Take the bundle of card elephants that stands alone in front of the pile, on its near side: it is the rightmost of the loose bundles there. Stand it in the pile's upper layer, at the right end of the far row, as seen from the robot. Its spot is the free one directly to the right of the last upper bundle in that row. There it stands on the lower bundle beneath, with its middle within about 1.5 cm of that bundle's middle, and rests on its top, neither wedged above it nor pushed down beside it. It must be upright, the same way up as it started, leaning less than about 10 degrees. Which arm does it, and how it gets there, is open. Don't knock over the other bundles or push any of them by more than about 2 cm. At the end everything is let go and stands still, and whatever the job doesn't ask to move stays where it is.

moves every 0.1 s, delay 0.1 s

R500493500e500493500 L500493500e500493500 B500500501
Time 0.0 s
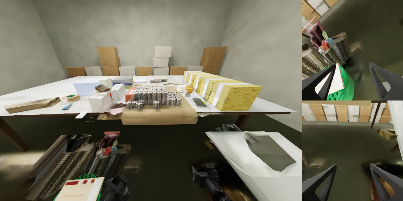C527 R579658328500537593600498501088e574646169 L455661309500563577586540467089e423634163 E500527

R501486501e501486501 L501486499e500486500
R501479501e501481501 L502479499e500481500
R501478501e501480501 L502476499e500479500
R501477501e501478501 L502475499e501478500
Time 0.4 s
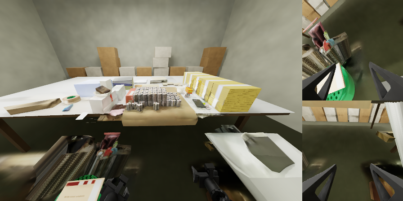C527 R579659328500537593600498500088e574647169 L454662309500564577586540467089e423634163 E500527

R501476501e501477501 L502476499e501477499
R501477500e501477500 L502476500e501477500
R500477500e500477500 L502476499e501477500
R500477500e500477500 L502476499e501477499
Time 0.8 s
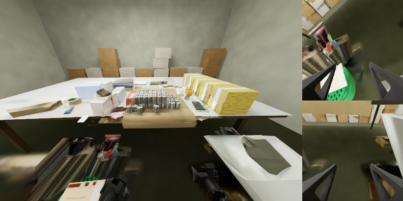C527 R579659328500538593600498500088e574647169 L454662309500564577586540467089e423634163 E500527

R500477500e500477500 L502476499e501477499
R501477500e501477500 L502476499e501477500
R501477500e501477500 L502476499e500477499
R500477500e500477500 L502476499e500477500
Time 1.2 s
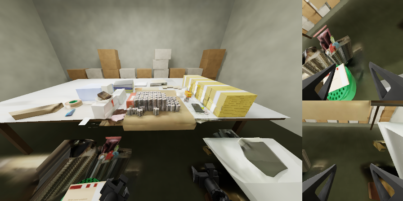C527 R579659328500538593600498500088e574647169 L454662309500564577586540467089e423634163 E500527

R500477500e500477500 L502476499e501477500
R500477501e500477501 L501476499e501477499
R500477501e500477501 L501476499e501477500
R500477500e500477500 L502476499e500477500
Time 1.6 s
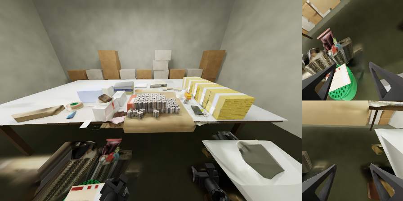C527 R579659328500538593600498500088e574647169 L454662309500563577586540467089e423634163 E500527

R500477500e500477500 L502476500e500477500
R501477500e500477500 L502476500e501478500
R501477500e500477500 L501476499e501477499
R500478500e501477500 L501477499e500477499
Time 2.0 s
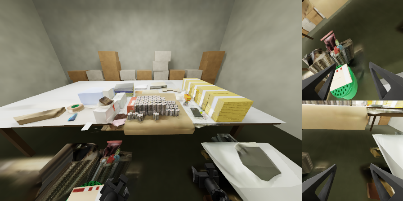C527 R579659328500538593600498500088e574647169 L454662309500563577586540467089e423634163 E500527

R499478500e501477500 L502477499e500477499
R500477500e500477500 L501476499e500477500
R501477500e500477500 L501476499e501477499
R500477500e500477500 L502477499e501477500
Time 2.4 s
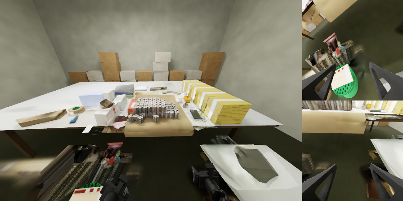C527 R579659328500538593600498500088e574647169 L454662309500563577586540467089e423634163 E500527

R500477500e500477500 L502476500e501477500
R500477500e500477500 L501476500e500477500
R500477500e500477500 L501476499e500477500
R500477500e501478500 L502477499e500477499
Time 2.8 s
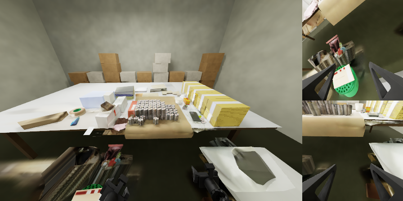C527 R579659328500538593600498500088e574647169 L454662309500563577586540467089e423634163 E500527

R501477500e501478500 L502477499e501477500
R501477501e500477501 L501476499e501477500
R500477501e500477501 L501476499e501477499
R500477500e500477500 L502476500e501477500
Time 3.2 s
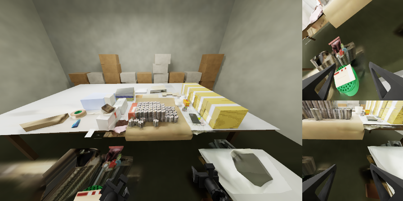C527 R579658328500538593600498500088e574647169 L454662309500563577586540467089e423634163 E500527

R500477500e500477500 L502476500e500477500
R500477500e500477500 L502477499e500477500
R500478500e500477500 L501477499e500477499
R501478500e501477500 L501477499e501477499
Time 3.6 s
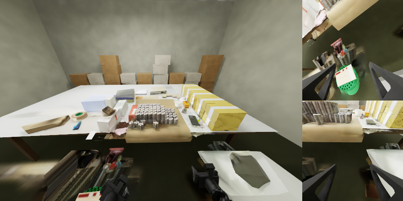C527 R579658328500538593600498500088e574647169 L455662309500564577586540467089e423634163 E500527

R500477500e500477500 L501476499e501477499
R500477500e500477500 L501476499e500477500
R500478500e500477500 L502476499e500477500
R500477500e501477500 L502476500e501477500
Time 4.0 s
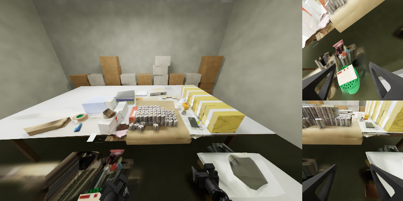C527 R579658328500538593600498500088e574647169 L455662309500564577586540467089e423634163 E500527

R500477500e500477500 L501476500e501477500
R500477500e500477500 L501476499e501477500
R501477500e500478500 L502477499e500477499
R501477500e501478500 L502477499e500477500
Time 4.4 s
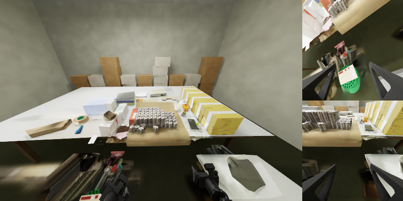C527 R579658328500538593600498500088e574647169 L455662309500564577586540467089e423634163 E500527

R500477501e500477501 L501476499e501477500
R500477501e500477501 L501476499e501477499
R500477500e500477500 L501476499e501477500
R500478500e500477500 L502476499e500477500
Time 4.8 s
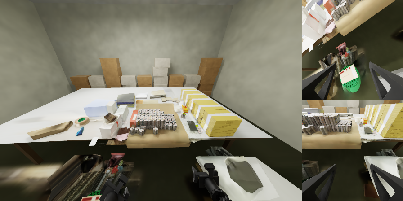C527 R579658328500538593600498500088e574647169 L455662309500564577586540467089e423634163 E500527

R500478500e500477500 L502477499e500477500
R500477500e501477500 L502476500e501477500
R501477500e501477500 L501476500e501477500
R501478500e500477500 L501477499e500477499
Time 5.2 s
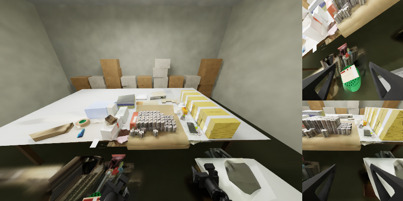C527 R579658328500538593600498500088e574647169 L455662309500563577586540467089e423634163 E500527

R500478500e500477500 L501477499e500477499
R500477500e500477500 L501477499e500477499
R500477500e500477500 L501476499e501477500
R500477500e500477500 L501476499e501477500
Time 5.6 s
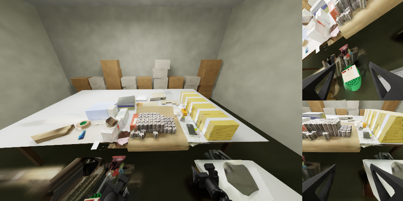C527 R579658328500538593600498500088e574647169 L455662309500563577586540467089e423635163 E500527

R500483500e500483500 L502483499e501483500
R501490500e501490500 L502489500e500490500
R500496500e500496500 L501495500e500496500
Re500497500 L501498499e501497500
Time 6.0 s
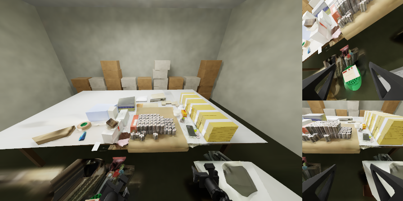C527 R579658328500537593600498501088e574647169 L455661309500563577586540467089e423634163 E500528

Re500498500 L501499499e501497499
Re500498500 L501499499e501498499
L501498499
L501498500
L501498500
L501498500
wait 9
E500617
E500617
E500574
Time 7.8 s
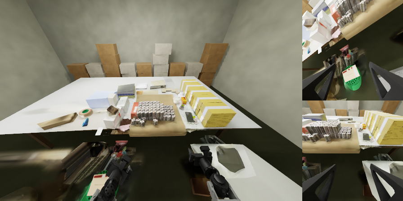C541 R579655327500537593600498501088e574644168 L455659307500564577586540467089e423632161 E500537

E500517
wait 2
B505499500
B510497500
B515496500
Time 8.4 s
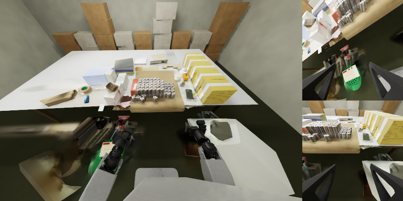C550 R579654326500537593600498501088e574642168 L455657306500564577586540467089e423630161 E500550

B518495500
B519495500
B519495500
B519495500
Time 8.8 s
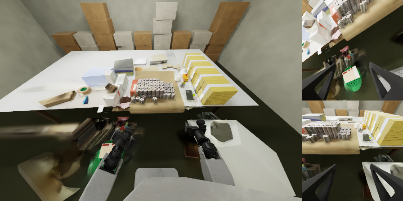C550 R579654326500537593600498501088e574642167 L455657306500564577586540467089e423630160 E500550

B519495500
B519495500
B520495500
B520494500
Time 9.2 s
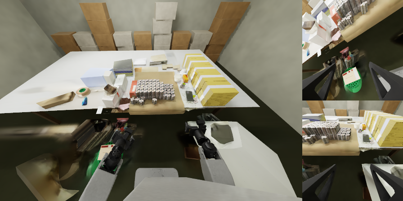C550 R579654326500537593600498501088e574642167 L455657306500564577586540467089e423630161 E500550

B520494500
B519494500
B519495500
B519495500
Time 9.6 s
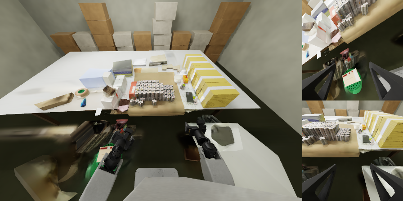C550 R579654326500537593600498501088e574642167 L455657306500564577586540467089e423630160 E500550

B519495500
B519495500
B520495500
B520495500
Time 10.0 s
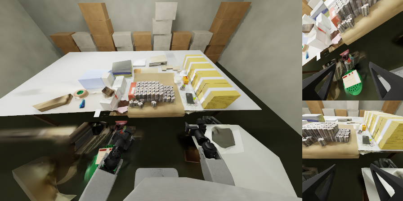C550 R579654326500537593600498501088e574642167 L455657306500564577586540467089e423630161 E500550

B520494500
B519494500
B519494500
B519495500
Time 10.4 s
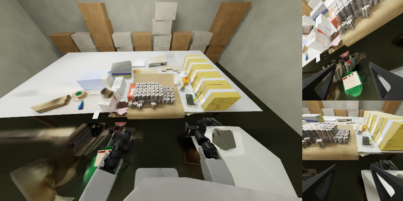C550 R579654326500537593600498501088e574642167 L455657306500564577586540467089e423630161 E500550

B519495500
B519495500
B520495500
B520495500
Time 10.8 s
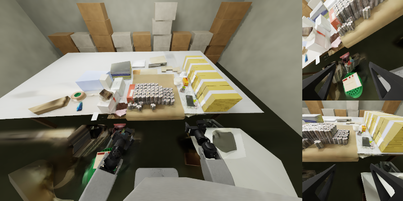C550 R579654326500537593600498501088e574642167 L455657306500564577586540467089e423630161 E500550

B520495500
B519494500
B519494500
B519494500
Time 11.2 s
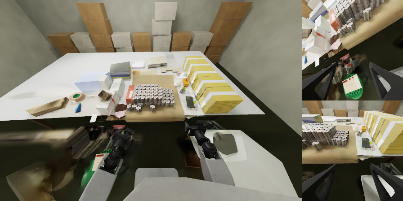C550 R579654326500537593600498501088e574642167 L455657306500564577586540467089e423630161 E500550

B519495500
B519495500
B520495500
B520495500
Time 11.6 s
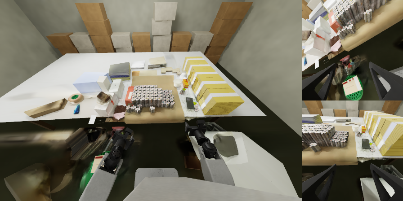C550 R579654326500537593600498501088e574642167 L455657306500564577586540467089e423630161 E500550

B520495500
B519495500
B519495500
B519494500
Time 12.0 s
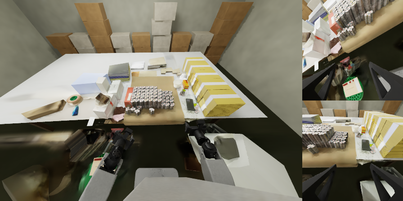C550 R579654326500537593600498501088e574642167 L455657306500564577586540467089e423630161 E500550

B519494500
B519494500
B519495500
B519495500
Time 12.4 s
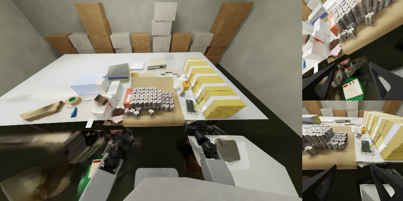C550 R579654326500537593600498501088e574642167 L455657306500564577586540467089e423630161 E500550

B520495500
B520495500
B520495500
B519495500
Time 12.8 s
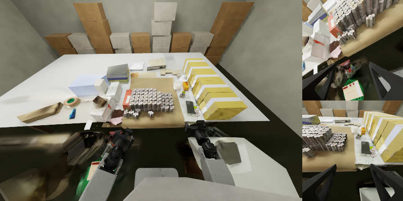C550 R579654326500537593600498501088e574642167 L455657306500564577586540467089e423630160 E500550

B519494500
B519494500
B519494500
B520495500
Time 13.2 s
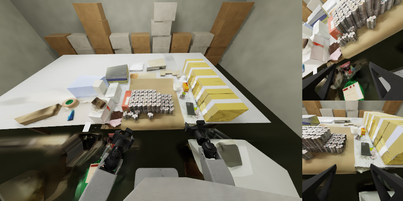C550 R579654326500537593600498501088e574642167 L455657306500564577586540467089e423630161 E500550

B520495500
B520495500
B519495500
B519495500
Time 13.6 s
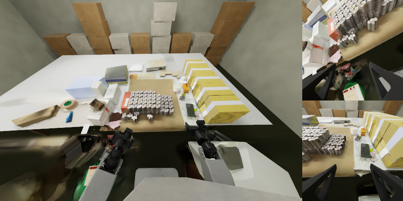C550 R579654326500537593600498501088e574642167 L455657306500564577586540467089e423630160 E500550

B519495500
B519494500
B519494500
B519494500
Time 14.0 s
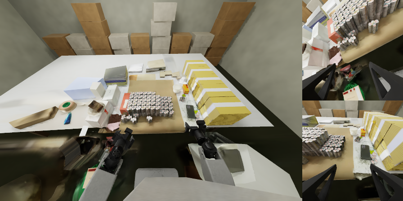C550 R579654326500537593600498501088e574642167 L455657306500564577586540467089e423630160 E500550

B519495500
B520495500
B520495500
B520495500
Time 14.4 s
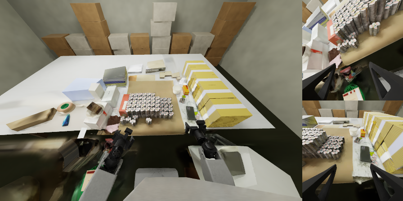C550 R579654326500537593600498501088e574642167 L455657306500564577586540467089e423630160 E500550

B520495500
B519495500
B519494500
B514496500
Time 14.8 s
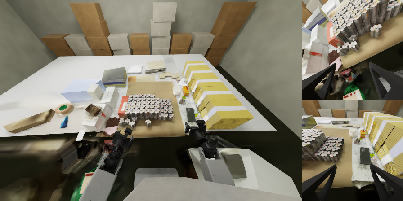C550 R579654326500537593600498501088e574642167 L455657306500564577586540467089e423630160 E500550

B509497500
B505498500
hold
hold
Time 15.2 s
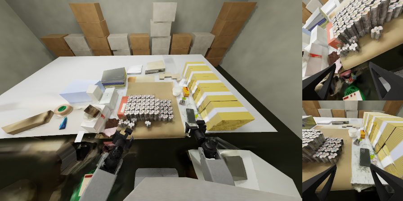C550 R579654326500537593600498501088e574642167 L455657306500564577586540467089e422630161 E500550

hold
Le486494504
Le472490509
Le463486513
L497497501e463486515
L498497501e463485516
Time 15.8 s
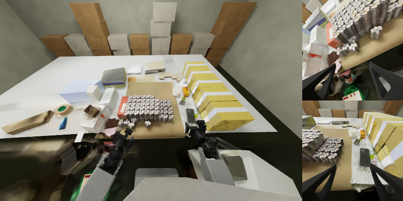C550 R579654326500537593600498501088e574642167 L455657306500563577586540467089e414627163 E500550

L502500499e461483518
Le459481521
L497498500e458479523
L498499499e459478524
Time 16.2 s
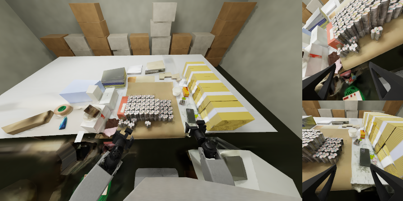C550 R579654326500537593600498501088e574642167 L455657306500563577586540467089e403623169 E500550

Le460477525
Le462477527
L498499500e463476529
L498499499e464475530
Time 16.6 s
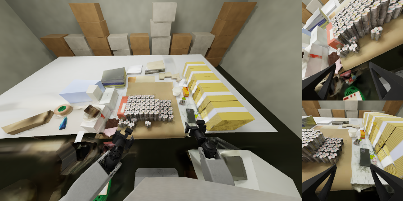C550 R579654326500537593600498501088e574642167 L455657306501563578586540467089e392617176 E500550

L498500499e465474531
L497500499e467473532
L497500499e468473533
L496499499e470472534
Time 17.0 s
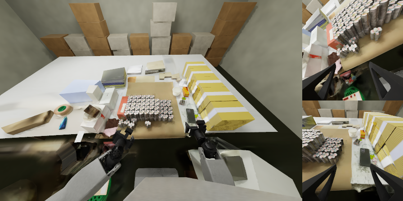C550 R579654326500537593600498501088e574642167 L456657306501563578586540467089e382610185 E500550

L496499499e472471534
L496499500e473471535
L496499500e475471536
L495499500e477470537
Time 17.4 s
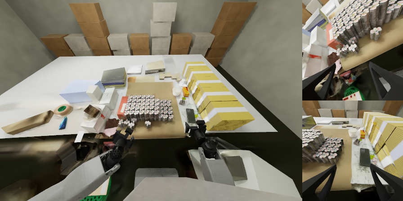C550 R579654326500537593600498501088e574642167 L456657306501563577586539466089e374603195 E500550

L494499500e479470536
L495499500e482471535
L494498500e484473532
L494499500e487475530
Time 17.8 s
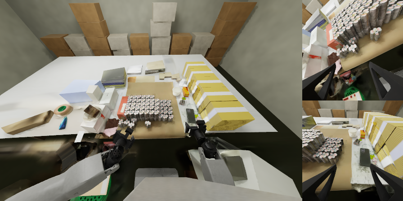C550 R579654326500537593600498501088e574642167 L456656307501563578585540466089e368596206 E500550

L494500499e488476527
L495498500e490478525
L496499499e492480523
L496499499e493481522
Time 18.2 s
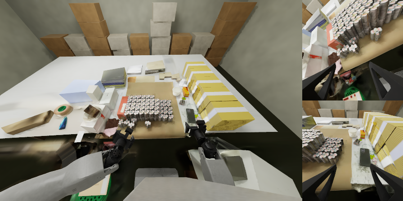C550 R579654326500537593600498501088e574642167 L456656307501563578585540467089e365590213 E500550

L496499500e494482520
L496498500e495484519
L497499499e496485518
L497499499e496486517
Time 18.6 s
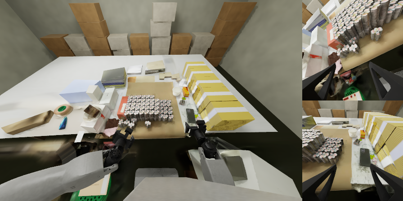C550 R579654326500537593600498501088e574642167 L455656307501563578586540467089e363586219 E500550

L498499500e497487517
L498498500e497487516
L498498500e498487516
L498499499e498487515
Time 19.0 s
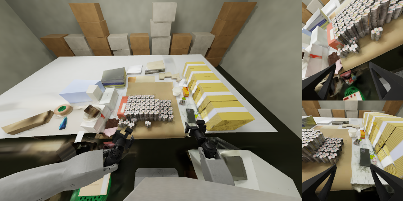C550 R579654326500537593600498501088e574642167 L455656307500563578586540467089e363583224 E500550

L499498500
L499498500
L499500497
L500505493
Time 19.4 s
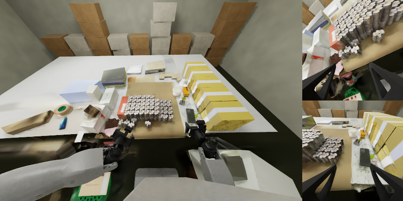C550 R579654326500537593600498501088e574642167 L455655308500562579586541468089e362581227 E500550

L500501497
L500498501
L500498501
hold
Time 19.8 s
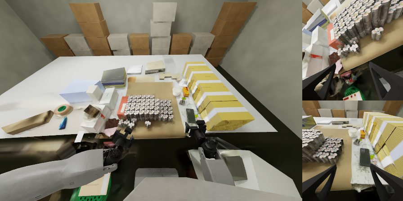C550 R579654326500537593600498501088e574642167 L455656307500563578586540468089e362580227 E500550

L500501498
hold
hold
L509499507497500499500
L518499514493500497500
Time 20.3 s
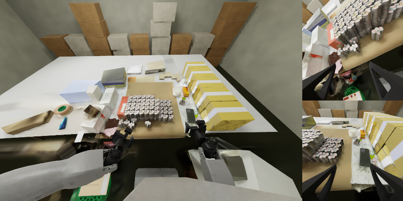C550 R579654326500537593600498501088e574642167 L455657307500564577586540467089e363581228 E500550

L527497524492501496500
L531496529492502495500
L527498525492502496500
L527497524491501496495
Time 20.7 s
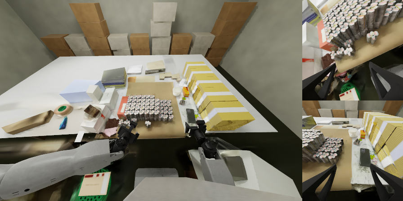C550 R579654326500537593600498501088e574642167 L464657314504573568587530462089e366587236 E500550

L528498525490501496495e519523525
L529497527492501496500e521523525
L530499524492501496500
L531504519489502496500
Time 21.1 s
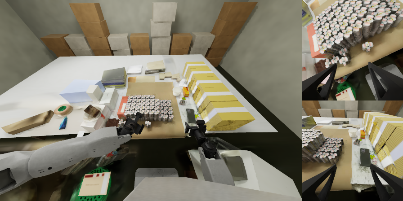C550 R579654326500537593600498501088e574642167 L474656325508580559589521459084e373595246 E500550

L529499524490502496500
L529495529491501496495
L529496529491501495495e522498541
L529500525491501496500e520492541
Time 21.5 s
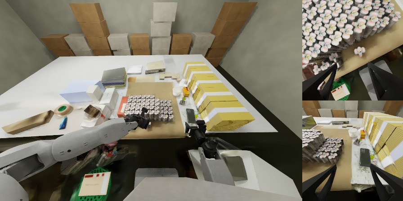C550 R579654326500537593600498501088e574642167 L484658332514588545589509455080e381600257 E500550

L525506523492497496500e520492538
L519509526495493497500e521496532
L513504518498495498500
L507508506500494500500
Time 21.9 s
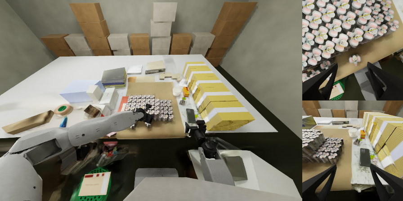C550 R579654326500537593600498501088e574642167 L492661341517591538591500459079e388599269 E500550

L502515500500492500500e505497508
L501519498499492500500e505495509
L502512499499495500500
L501500509502496500500
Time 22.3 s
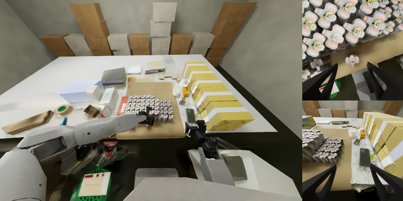C550 R579654326500537593600498501088e574642167 L493669338513592537595499468079e390599272 E500550

L501502506501497500500
L500507501500496500500e502494507
L501508499500496500500e502491509
L501506500500497500500
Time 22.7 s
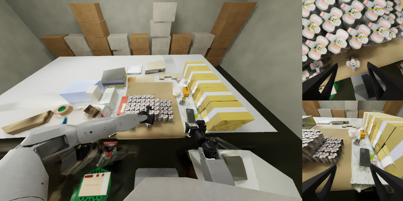C550 R579654326500537593600498501088e574642167 L493671340511592539596500473079e392599273 E500550

L501499507501497500500
L500499504
Le501495504
Le500495503
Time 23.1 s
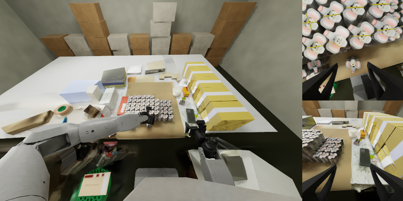C550 R579654326500537593600498501088e574642167 L493672341509591539597500477079e392598275 E500550

L501498501
L501497502
L501498501
hold
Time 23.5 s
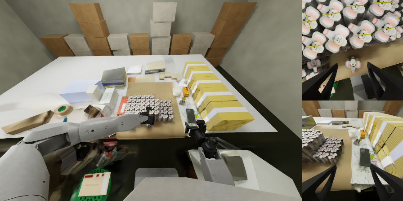C550 R579654326500537593600498501088e574642167 L493672340509592539597500477079e392598275 E500550

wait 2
L500504499500502500500
L501509497500504500500
L499513496500504500500
L499514496
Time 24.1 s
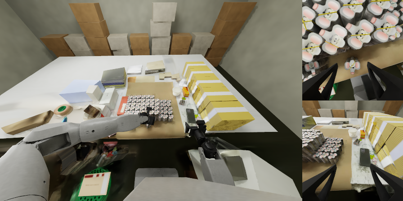C550 R579654326500537593600498501088e574642167 L494674341511591539596499474079e393598275 E500550

L498513499
L499513498
L500510498
L501505498
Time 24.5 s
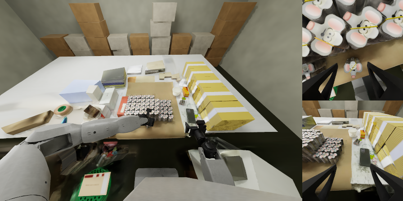C550 R579654326500537593600498501088e574642167 L493679340512591539596500472079e393599275 E500550

L500504499
L500506500
L499508500
L500508498
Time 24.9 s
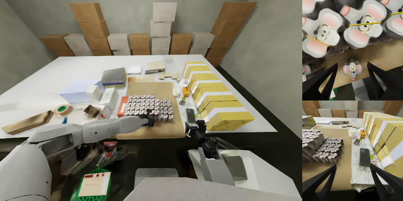C550 R579654326500537593600498501088e574642167 L494681341512591539596499472079e394600275 E500550

L500505498
L500502499
hold
hold
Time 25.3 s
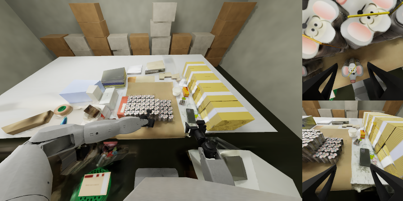C550 R579654326500537593600498501088e574642167 L494683340512591539596499472079e394601274 E500550

hold
L500500499
L500501498
L500502497
L500501498
L500500499500501500495
L500499500500501500495
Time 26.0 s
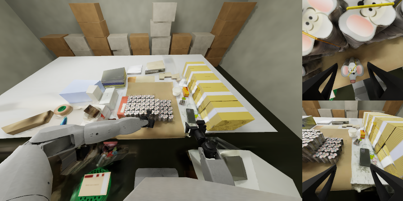C550 R579654326500537593600498501088e574642167 L494684340512591539596500472078e394601274 E500550

L500499500500500500491
L499498501500500500491
L499498500500500501491
L499498500500500500491
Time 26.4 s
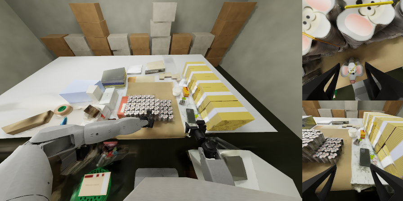C550 R579654326500537593600498501088e574642167 L494684340512591539596499472065e394601274 E500550

L500498500500500500491
L500498500500500500491
L500498500500500500491
L500498500500500500491
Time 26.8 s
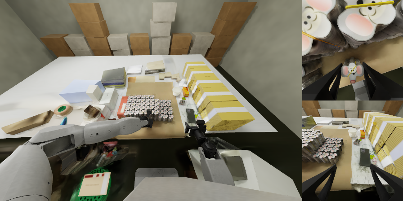C550 R579654326500537593600498501088e574642167 L493684340512591539596500472053e394601274 E500550

L500499500500500500495
L500498500500500500495
L500486500500503500495
L500473500500506500506
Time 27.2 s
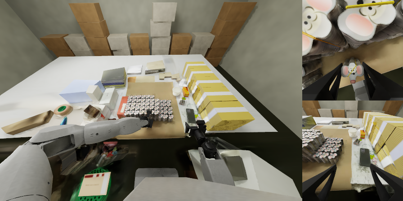C550 R579654326500537593600498501088e574642167 L494684339512591539596500471052e394600274 E500550

L500455500500509500500
L499441506502510500500
L499434508502511499500
L499435506502511499500
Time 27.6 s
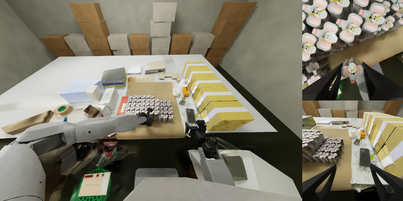C550 R579654326500537593600498501088e574642167 L494669338517592536591500459052e390594275 E500550

L500442513501512500500
L502446522501513500500
L504465535502509500500e504469522
L505481541502505500500e511474525
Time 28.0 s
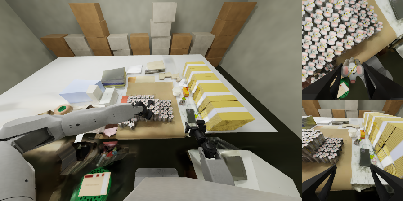C550 R579654326500537593600498501088e574642167 L495649342524592532582498443052e386583278 E500550

L505493544502504501500
L508493544502504500500
L509496540501504500500
L509499538500505500500e520488522
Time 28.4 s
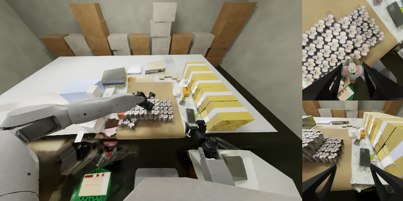C550 R579654326500537593600498501088e574642167 L497646358526591531579499438052e391577286 E500550

L506498526e513487517
L505493529502502501500
L508493534502503500500
L506498542502504501500
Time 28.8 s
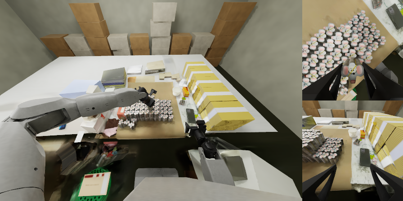C550 R579654326500537593600498501088e574642167 L499647368528592529575498434052e397575292 E500550

L506497526
L507496524501502500500
L508498525500503500500
L504498532501502501500
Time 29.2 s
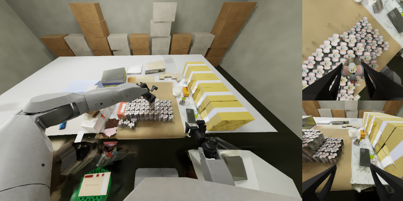C550 R579654326500537593600498501088e574642167 L502648379529591528572498431052e403574297 E500550

L506496526501502500500
L505494517
L504495514501502500500
L504497513
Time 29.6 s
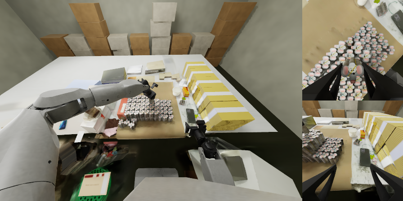C550 R579654326500537593600498501088e574642167 L503648387529592528571499429052e409572302 E500550

L503497514
L503496511
L503496510501501500500
L503496510
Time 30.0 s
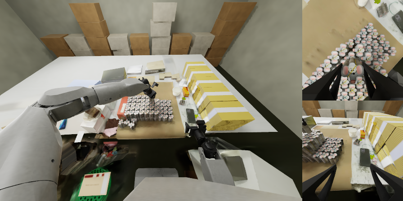C550 R579654326500537593600498501088e574642167 L503649391529592527570499428052e411572303 E500550

L503496511501501500500
L503496509
L502495507e503503500
L502495503e501504499
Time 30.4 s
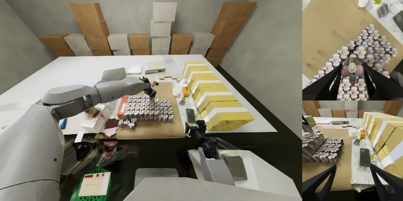C550 R579654326500537593600498501088e574642167 L504649394529592527569499428052e414571305 E500550

L501497501
L499502499
hold
L500498500
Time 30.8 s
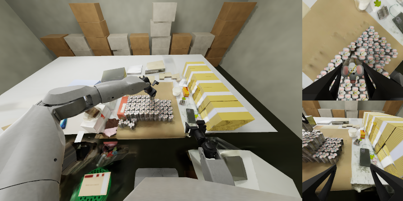C550 R579654326500537593600498501088e574642167 L504648395529591528569500427052e414572305 E500550

L501497501
L501497501
L501498500
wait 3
L511499508500501500500
L522499515500502500500
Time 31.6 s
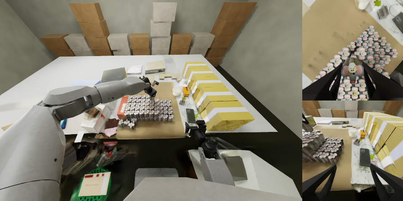C550 R579654326500537593600498501088e574642167 L504648395530591528569499428052e415572305 E500550

L532499520
L538497520501503500500
L534496517
L525506515
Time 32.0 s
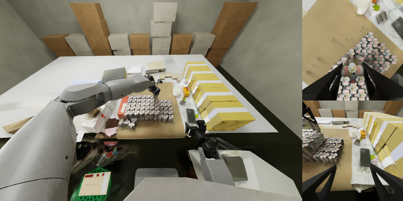C550 R579654326500537593600498501088e574642167 L515649402530592526567499426052e426573310 E500550

L520518513500502500500
L507527508e520519500
L499526501e509522495
L498527493
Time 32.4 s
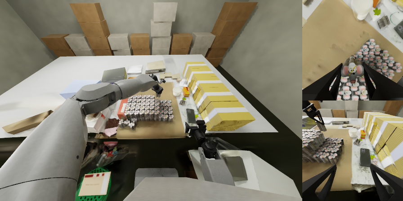C550 R579654326500537593600498501088e574642167 L521653408531591528566501425052e436576312 E500550

L495522495
L496514499
L498508501
L500505501
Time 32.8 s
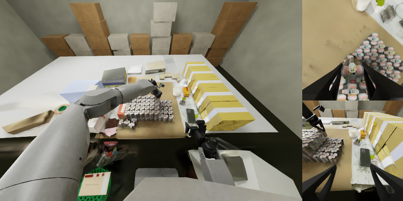C550 R579654326500537593600498501088e574642167 L519663405530592526566499425052e436582310 E500550

L500507500e502510496
L500508499e502511496
L499511497
L498512495
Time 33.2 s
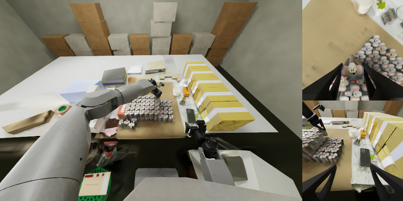C550 R579654326500537593600498501088e574642167 L519663407531591528566500425052e437584310 E500550

L499507498
L501502500
hold
hold
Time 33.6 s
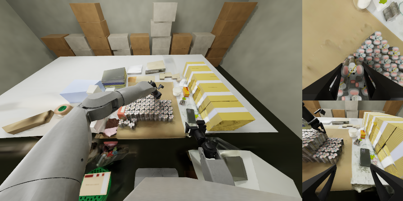C550 R579654326500537593600498501088e574642167 L518667405531591526566499425052e437585309 E500550

hold
L497499501
L495499502
L495499503
L496500502
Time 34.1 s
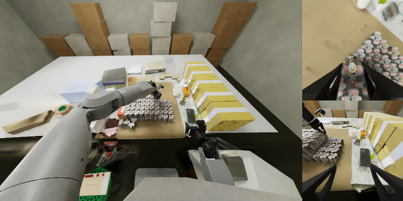C550 R579654326500538593600498501088e574642167 L518667405532591526566498425052e437585309 E500550

L497501502
L497503501
L497505501e501507497
L497506500e501508496
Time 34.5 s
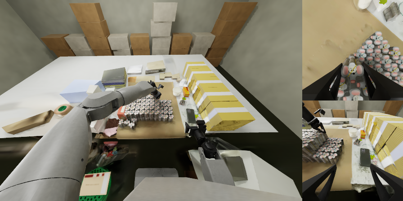C550 R579654326500538593600498501088e574642167 L517667407531591526566499424052e438585309 E500550

L499507499
L500506496
L500503497
L499502498
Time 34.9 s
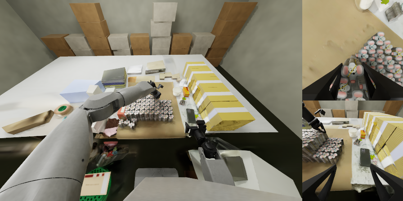C550 R579654326500538593600498501088e574642167 L517668408531591528566500425052e438587309 E500550

L499503498
L499503497
L499502497
L499502498
L499502498
L499502498
L499501498
L499501498
L499501498
hold
L500501499500500500514
L500500499500500500514
L500500499500500500510
L498499500
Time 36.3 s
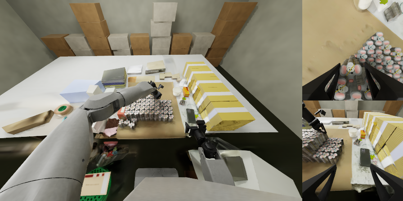C550 R579654326500538593600498501088e574642167 L518668407532591527565500424064e438587309 E500550

L497499501
L497499501
L498499500
L498489501
L498479501
L496464499
L496450500
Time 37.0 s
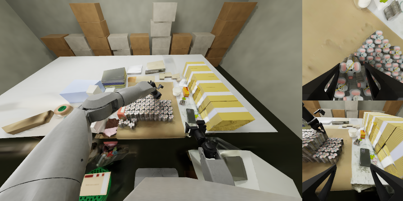C550 R579654326500537593600498501088e574642167 L517667405530592526566500425064e436586308 E500550

L487450494
L479452491503500498500
L480466492
L486479498e480479499
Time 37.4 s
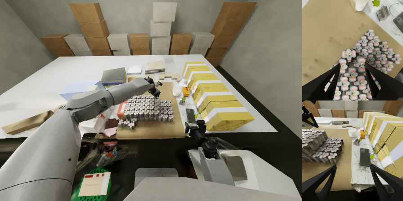C550 R579654326500538593600498501088e574642167 L511653400531592525565499424064e425582306 E500550

L495486500e490480502
L504481500
L505474505504501498500
L502476505503500498500
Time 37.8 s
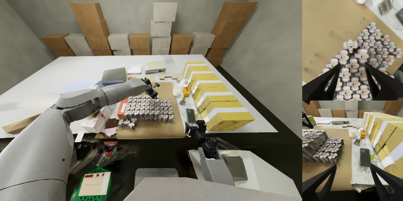C550 R579654326500538593600498501088e574642167 L506654396529593524566499425064e419578305 E500550

L500481504
L501485504
L504486505e499489503
L506487505e501489503
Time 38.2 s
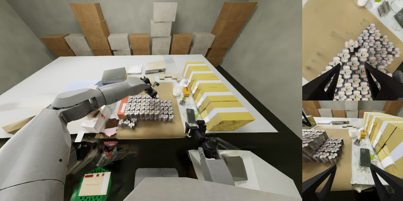C550 R579654326500538593600498501088e574642167 L505652396530592524566498425064e417577305 E500550

L507485507503501499500
L508483508503501498500
L507484507503501498500
L505488505
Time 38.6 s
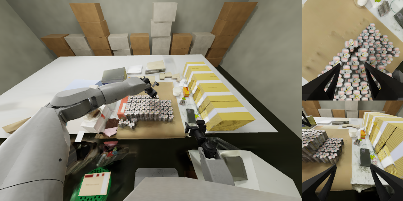C550 R579654326500538593600498501088e574642167 L505651396530592525566499425064e417576305 E500550

L503493502
L502498500
hold
L501498500
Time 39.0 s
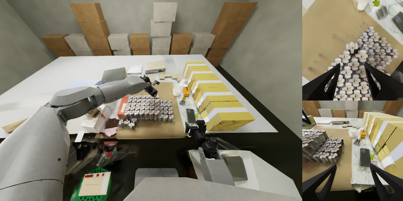C550 R579654326500538593600498501088e574642167 L506649397531591526566499425064e417575305 E500550

hold
hold
hold
hold
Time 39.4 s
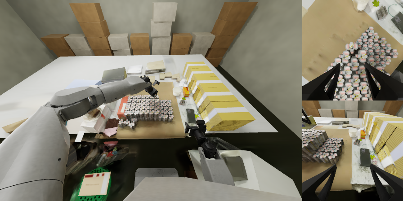C550 R579654326500538593600498501088e574642167 L506649397531591526566499425064e417575305 E500550

hold
hold
hold
hold
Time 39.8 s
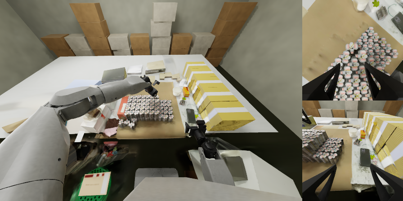C550 R579654326500538593600498501088e574642167 L506648397531591526566499425064e417575305 E500550

hold
hold
hold
hold
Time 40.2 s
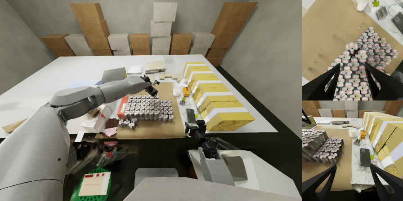C550 R579654326500538593600498501088e574642167 L506648397531591526566499425064e417575305 E500550

done
